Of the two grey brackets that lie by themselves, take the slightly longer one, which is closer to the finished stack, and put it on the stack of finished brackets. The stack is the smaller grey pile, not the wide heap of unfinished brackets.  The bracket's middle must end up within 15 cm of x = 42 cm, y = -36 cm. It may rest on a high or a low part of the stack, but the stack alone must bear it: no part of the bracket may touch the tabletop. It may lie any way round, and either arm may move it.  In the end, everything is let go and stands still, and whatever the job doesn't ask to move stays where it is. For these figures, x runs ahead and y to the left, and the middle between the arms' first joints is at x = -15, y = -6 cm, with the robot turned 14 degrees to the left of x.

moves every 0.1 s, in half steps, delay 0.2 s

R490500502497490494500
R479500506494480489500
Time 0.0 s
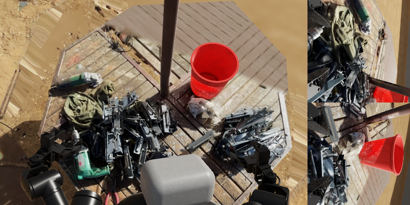C565 R602795340486557581598495520093e580750208 L405797351537557573589500455093e433756235

R469500507493472483495e578478505
R463500510493468481495e587474512
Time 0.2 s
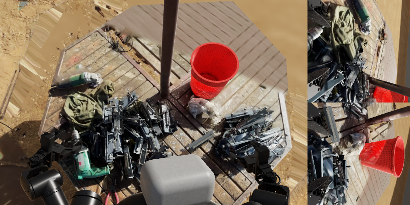C565 R601795340484559579597493525093e583749209 L405797351537557573589500455093e433756235

R461504507489464482493
R459506509489464482495
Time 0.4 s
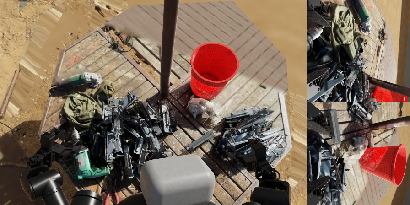C565 R598795341480561576593488534092e590747209 L405797351537557573589500455093e433756235

R463502512490466479495
R461506511491466481500
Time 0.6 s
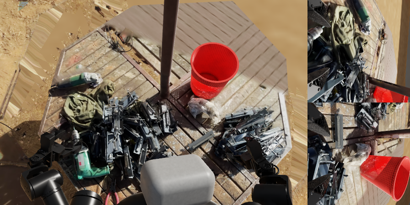C565 R594796341475566571587483546088e598745212 L405797351537557573589500455093e433756235

R462508512491466481495
R465510512491466481500
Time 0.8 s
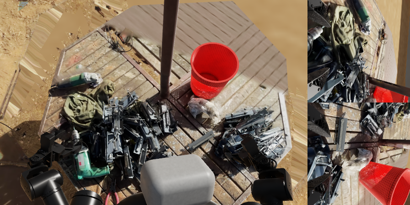C565 R591796342472570565580479557085e605743216 L405797351537557573589500455093e433756235

R465510512491466481495
R467512511490466479500
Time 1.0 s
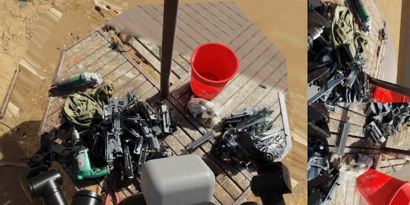C565 R587797343469574559570476567083e610741221 L405797351537557573589500455093e433756235

R466514514490464479495
R468514513491464481500
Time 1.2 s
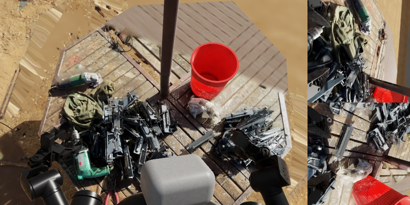C565 R584798345467579553560474576081e616739227 L405797351537557573589500455093e433756235

R470514513493466481495
R470516513492466479500
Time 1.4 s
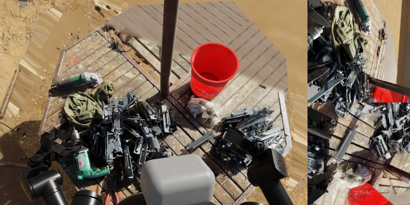C565 R581800346467583546548473583079e620736234 L405797351537557573589500455093e433756235

R467518511490466479495
R470518515491466481500
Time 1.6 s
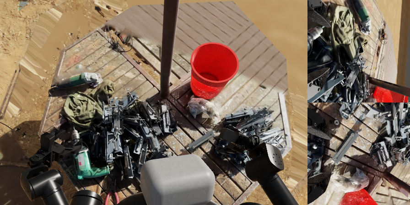C565 R578801347468586539536473589076e622735240 L405797351537557573589500455093e433756235

R472520515491466481495
R476522514490466479500
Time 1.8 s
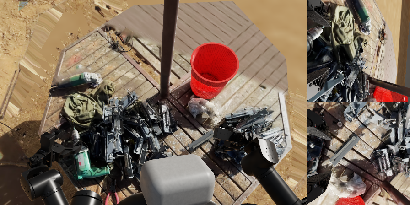C565 R575803348470590532523474594074e623734247 L405797351537557573589500455093e433756235

R474522512491466481495
R474524512491466481500
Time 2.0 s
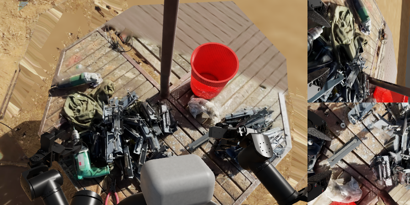C565 R573805349473593525509476597072e622734254 L405797351537557573589500455093e433756235

R480526512491466481495
R480528512491466481500
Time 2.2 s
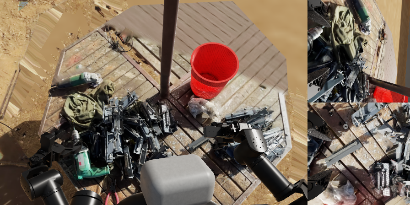C565 R570808350477595519496479598069e620734260 L405797351537557573589500455093e433756235

R486530511492468479495
R485530509493468481500
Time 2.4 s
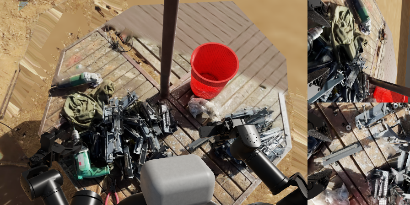C565 R568810351481597513482484597067e618734266 L405797351537557573589500455093e433756235

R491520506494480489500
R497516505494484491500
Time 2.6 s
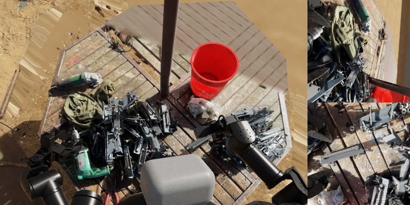C565 R567813351487599509470488595065e615734270 L405797351537557573589500455093e433756235

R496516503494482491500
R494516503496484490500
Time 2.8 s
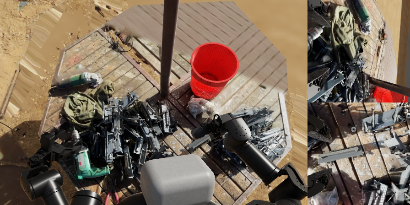C565 R566815352490599506463491593064e613734274 L405797351537557573589500455093e433756235

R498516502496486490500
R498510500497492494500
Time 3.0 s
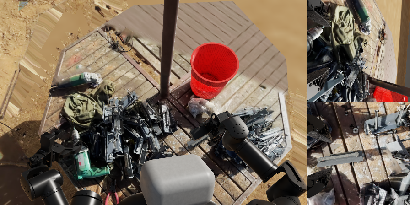C565 R566817352493600504457494590064e612734276 L405797351537557573589500455093e433756235

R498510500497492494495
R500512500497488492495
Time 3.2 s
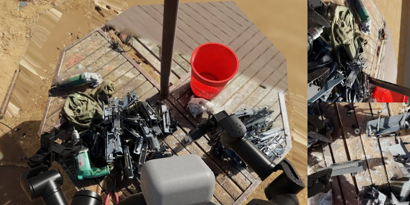C565 R565818352496600502454496588064e610734278 L405797351537557573589500455093e433756235

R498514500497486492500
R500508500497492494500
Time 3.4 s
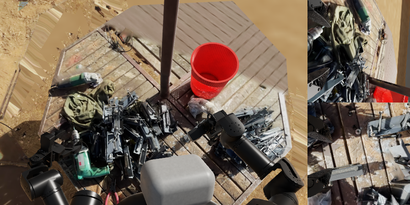C565 R565819352498600501451498587062e609734279 L405797351537557573589500455093e433756235

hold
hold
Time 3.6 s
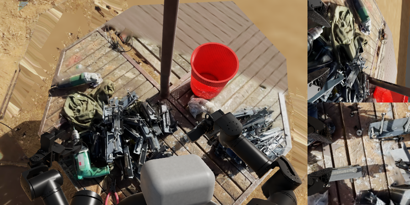C565 R565820352500600500447500585059e608734280 L405797351537557573589500455093e433756235

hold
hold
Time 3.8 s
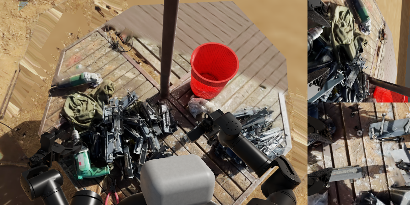C565 R565821352501600500447501585059e608734281 L405797351537557573589500455093e433756235

R487500516501494496500
R473500535500488490500
R460500551502484486500
R457502560503482483500
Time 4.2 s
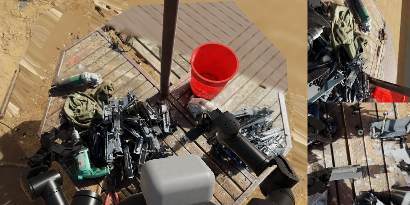C565 R564821354503600500444502583059e605734283 L405797351537557573589500455093e433756235

R474502537502490489500
R484522527501492492500
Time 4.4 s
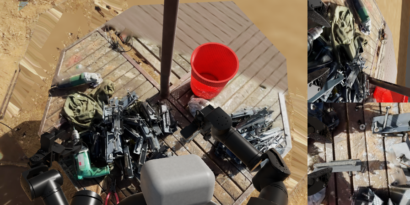C565 R560821360509600501440505580059e600734288 L405797351537557573589500455093e433756235

R492544528500488488500
R489534520500490490500
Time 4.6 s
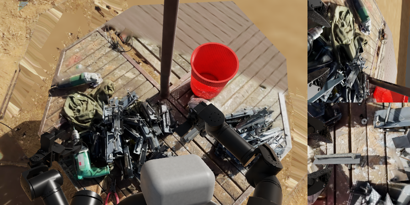C565 R557822363512599502437506577059e594734293 L405797351537557573589500455093e433756235

R500530510
R507534505
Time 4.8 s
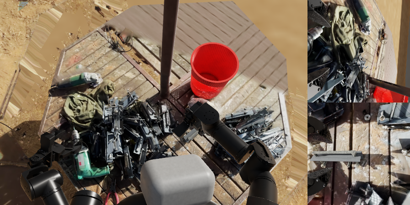C565 R556826366516599503434509574059e589733295 L405797351537557573589500455093e433756235

R506534499
R504528499
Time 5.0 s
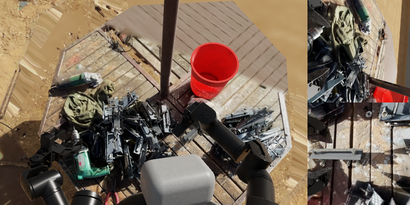C565 R556829367517599503434509574059e587733296 L405797351537557573589500455093e433756235

R504524499
R504518499
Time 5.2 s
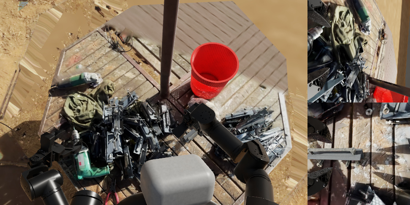C565 R557832367517599503434509574059e585734297 L405797351537557573589500455093e433756235

R504516499
R502516500
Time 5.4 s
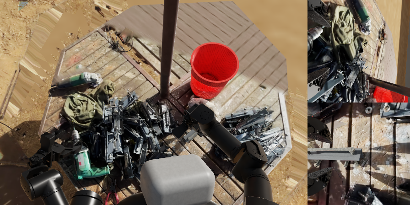C565 R557834367517599503434509574059e584734297 L405797351537557573589500455093e433756235

R502516500
R502514500
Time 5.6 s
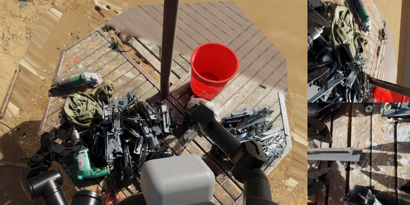C565 R557836367517599503434509574059e583734297 L405797351537557573589500455093e433756235

R500508502
R500502502500500500460
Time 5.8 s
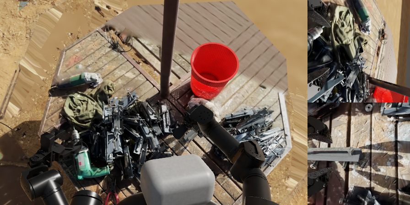C565 R558838367517599503434509574059e582734297 L405797351537557573589500455093e433756235

R500500502500500502460
R500500500500500502460
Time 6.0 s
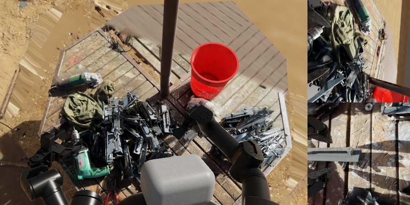C565 R558838367517598503434509574056e581734297 L405797351537557573589500455093e433756235

R500500500500500500467
R500500500500500500470
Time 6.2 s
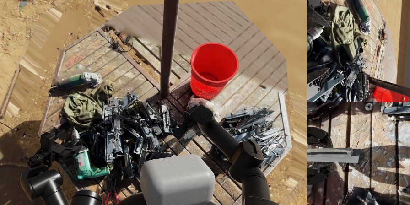C565 R558838367517599503433509574032e581734297 L405797351537557573589500455093e433756235

R500500500500500500470
R500500500500500500470
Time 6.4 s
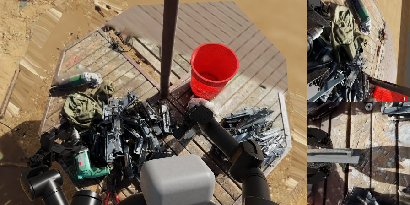C565 R558838367517599503433509574031e581734297 L405797351537557573589500455093e433756235

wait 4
R500482500500502500490
R502462502
R503432504
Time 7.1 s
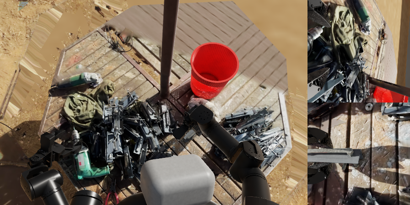C565 R558838367517599502433510574031e582734297 L405797351537557573589500455093e433756235

R505414503
R514400502503506506490
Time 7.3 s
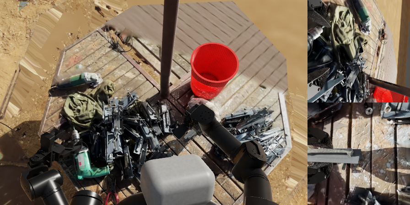C565 R558834366518598502434510574031e585734296 L405797351537557573589500455093e433756235

R524392498505510507490
R543394493510514509490
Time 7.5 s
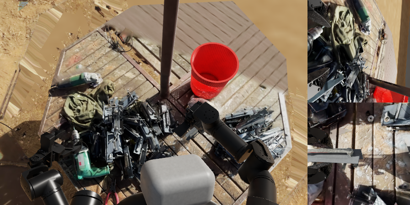C565 R559825366517599502435510575031e591733295 L405797351537557573589500455093e433756235

R552402485510516511490
R573420476510518511490
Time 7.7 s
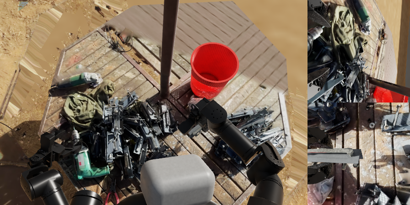C565 R563814365515599503438507578031e598731292 L405797351537557573589500455093e433756235

R583432474510518511490e592462442
R567458479507512507490e570462458
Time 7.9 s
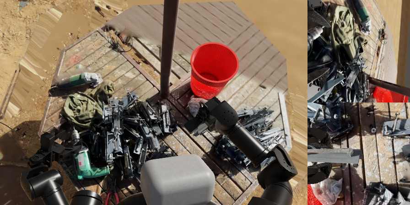C565 R569805363512599505442503582031e607729287 L405797351537557573589500455093e433756235

R543478491505506503490
R519490493
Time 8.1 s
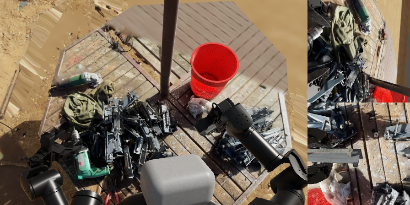C565 R577800360509599507448499585031e615726282 L405797351537557573589500455093e433756235

R517490495503504504490
R516490499
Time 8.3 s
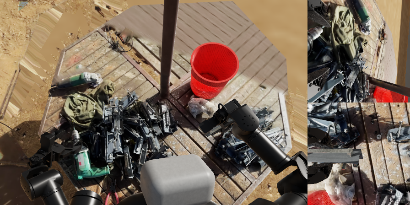C565 R581798359508599508449497586031e619724279 L405797351537557573589500455093e433756235

R514490498
R512492498502502502490
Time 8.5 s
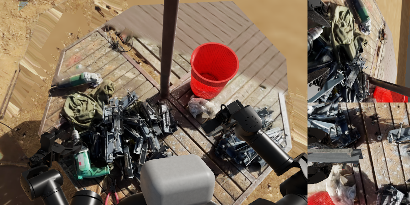C565 R583798358507599508450496587031e620723278 L405797351537557573589500455093e433756235

R512492498
R514492498502504502490e515482495
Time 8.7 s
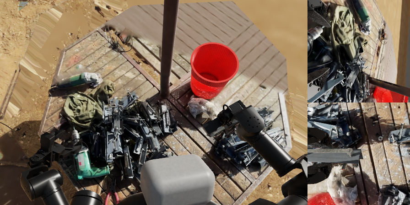C565 R584797358507599508451496587031e621723277 L405797351537557573589500455093e433756235

R508492501e512482500
R503492504
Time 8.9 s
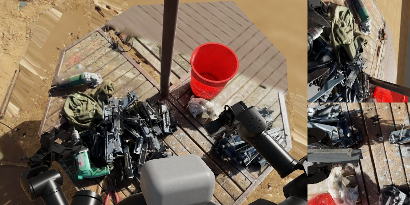C565 R585797357506599509452495587031e622722276 L405797351537557573589500455093e433756235

R499496504
R498496502
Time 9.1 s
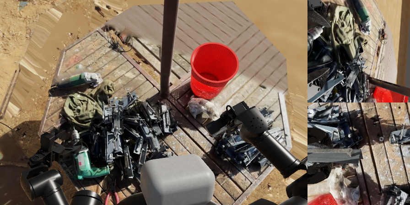C565 R586797357506599509452495588031e623721276 L405797351537557573589500455093e433756235

R498496502
R498496502
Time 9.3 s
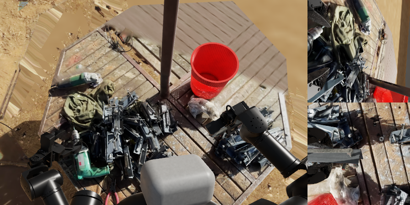C565 R586796357506599509452495588031e624720276 L405797351537557573589500455093e433756235

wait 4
R529492491500502502490
R556484481503504504490
R552486485
R548494484502504502490
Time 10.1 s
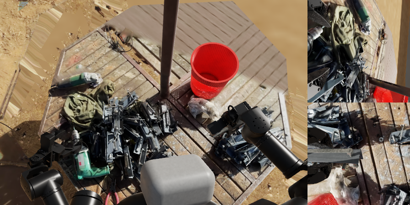C565 R589795356505599510453494588031e625719274 L405797351537557573589500455093e433756235

R553500479503504506490
R577498473503506504490
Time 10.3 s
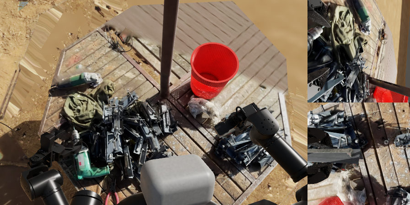C565 R594794355504599511455492589031e629716270 L405797351537557573589500455093e433756235

R550498482
R534518486502504500490
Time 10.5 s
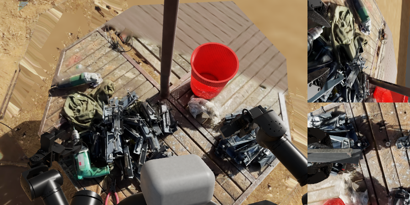C565 R600794352503599512456490589031e632713267 L405797351537557573589500455093e433756235

R527532489
R534536484500502502490
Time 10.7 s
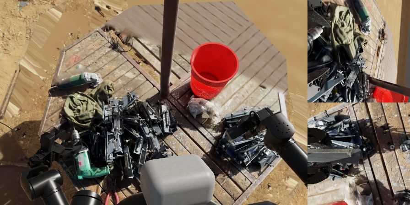C565 R605794351502599513457489590031e634711264 L405797351537557573589500455093e433756235

R523524490
R511524492
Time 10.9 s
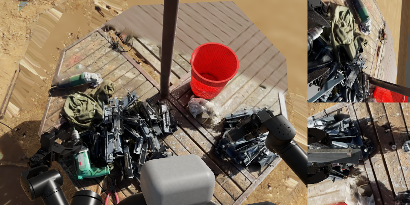C565 R607797350502599514458488590031e634710262 L405797351537557573589500455093e433756235

R502526498
R501526496
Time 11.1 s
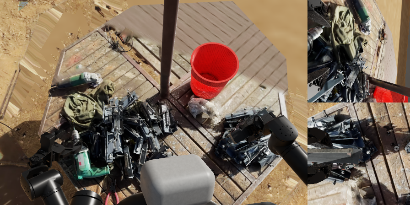C565 R610799349501599514459488590031e634710261 L405797351537557573589500455093e433756235

R499522496
R502520498
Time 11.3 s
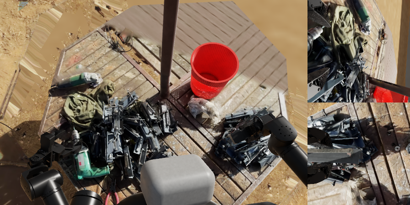C565 R610801349501599514459488590031e634711262 L405797351537557573589500455093e433756235

R500516498
R502514498
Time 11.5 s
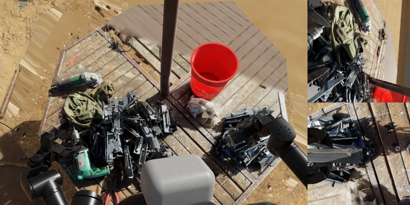C565 R610803349501599514459488590031e634712262 L405797351537557573589500455093e433756235

R500516498
R499518496
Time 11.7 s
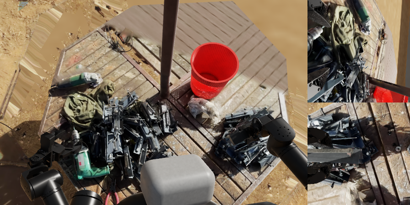C565 R610804349501599514459488590031e634712262 L405797351537557573589500455093e433756235

R499512496
R500506498
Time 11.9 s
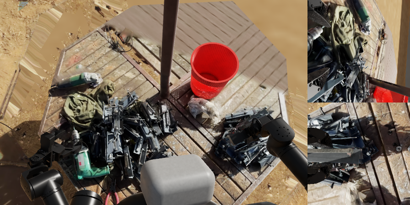C565 R610805349501599514459488590031e633713262 L405797351537557573589500455093e433756235

hold
hold
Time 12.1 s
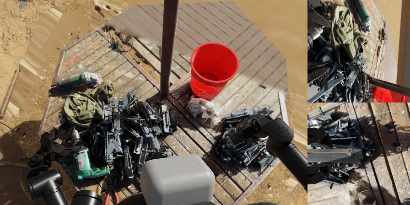C565 R610806349501599514459488590031e633713262 L405797351537557573589500455093e433756235

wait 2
R502502498500500500524
R500502498500500500524
R500502498500500500521
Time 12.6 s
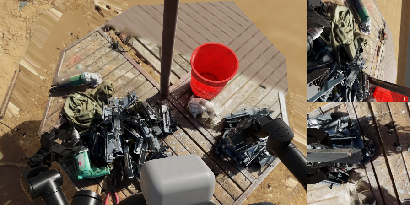C565 R610806349501599514459488590031e633713262 L405797351537557573589500455093e433756235

R500502498498500500510
hold
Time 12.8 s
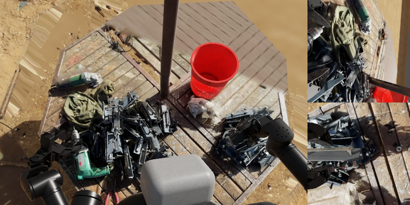C565 R610806349501599514459488590048e633713262 L405797351537557573589500455093e433756235

hold
hold
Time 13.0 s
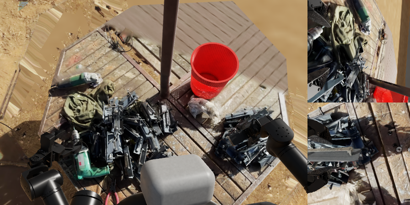C565 R610807349501599514458488590053e633713262 L405797351537557573589500455093e433756235

hold
R500480498
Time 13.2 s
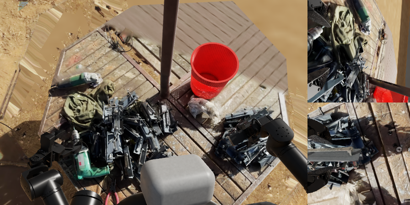C565 R610807349501599513459488590053e633713262 L405797351537557573589500455093e433756235

R499460494
R502428498
R503410495
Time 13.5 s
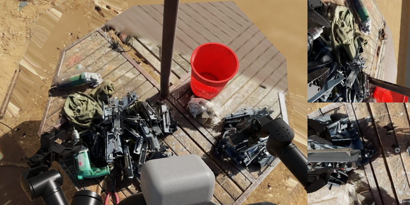C565 R609805348501599513458489590053e634712262 L405797351537557573589500455093e433756235

R504412501
R503424504
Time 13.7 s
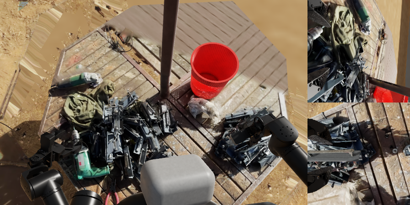C565 R609797347501599512459489590053e635709261 L405797351537557573589500455093e433756235

R501458504
R503482504
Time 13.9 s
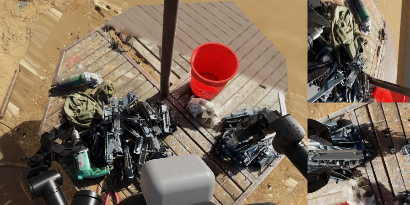C565 R610789347501599512458489590053e637705259 L405797351537557573589500455093e433756235

hold
hold
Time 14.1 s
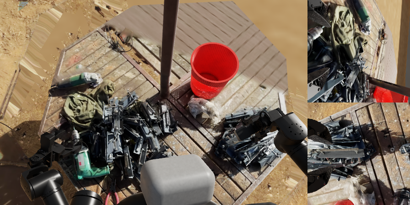C565 R610785348501599513458488590053e637704259 L405797351537557573589500455093e433756235

hold
hold
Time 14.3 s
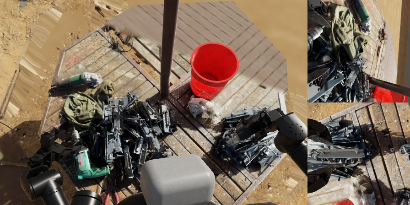C565 R610785347501599513458488590053e637703259 L405797351537557573589500455093e433756235

hold
hold
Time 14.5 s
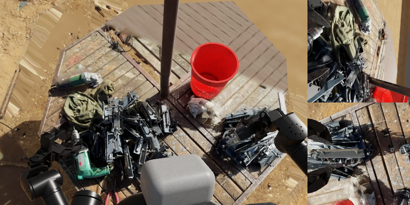C565 R610785347501599513458488590053e637703259 L405797351537557573589500455093e433756235

hold
hold
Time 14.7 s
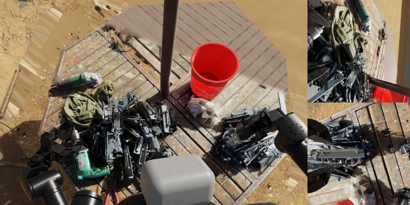C565 R610785347501599513458488590053e637703259 L405797351537557573589500455093e433756235

hold
hold
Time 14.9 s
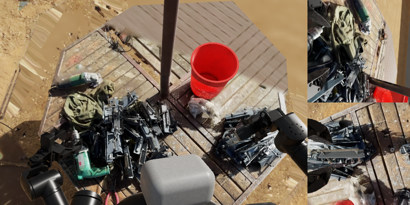C565 R610785347501599513458488590053e637703259 L405797351537557573589500455093e433756235

hold
hold
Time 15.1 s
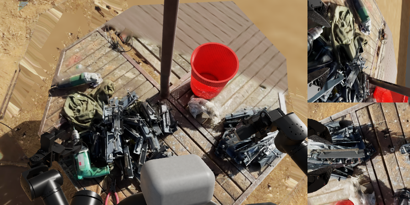C565 R610785347501599513458488590053e637703259 L405797351537557573589500455093e433756235

hold
hold
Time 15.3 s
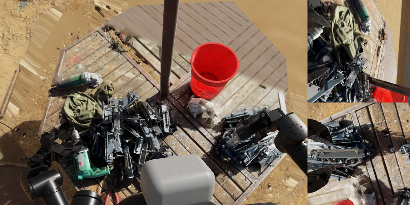C565 R610785347501599513458488590053e637703259 L405797351537557573589500455093e433756235

done
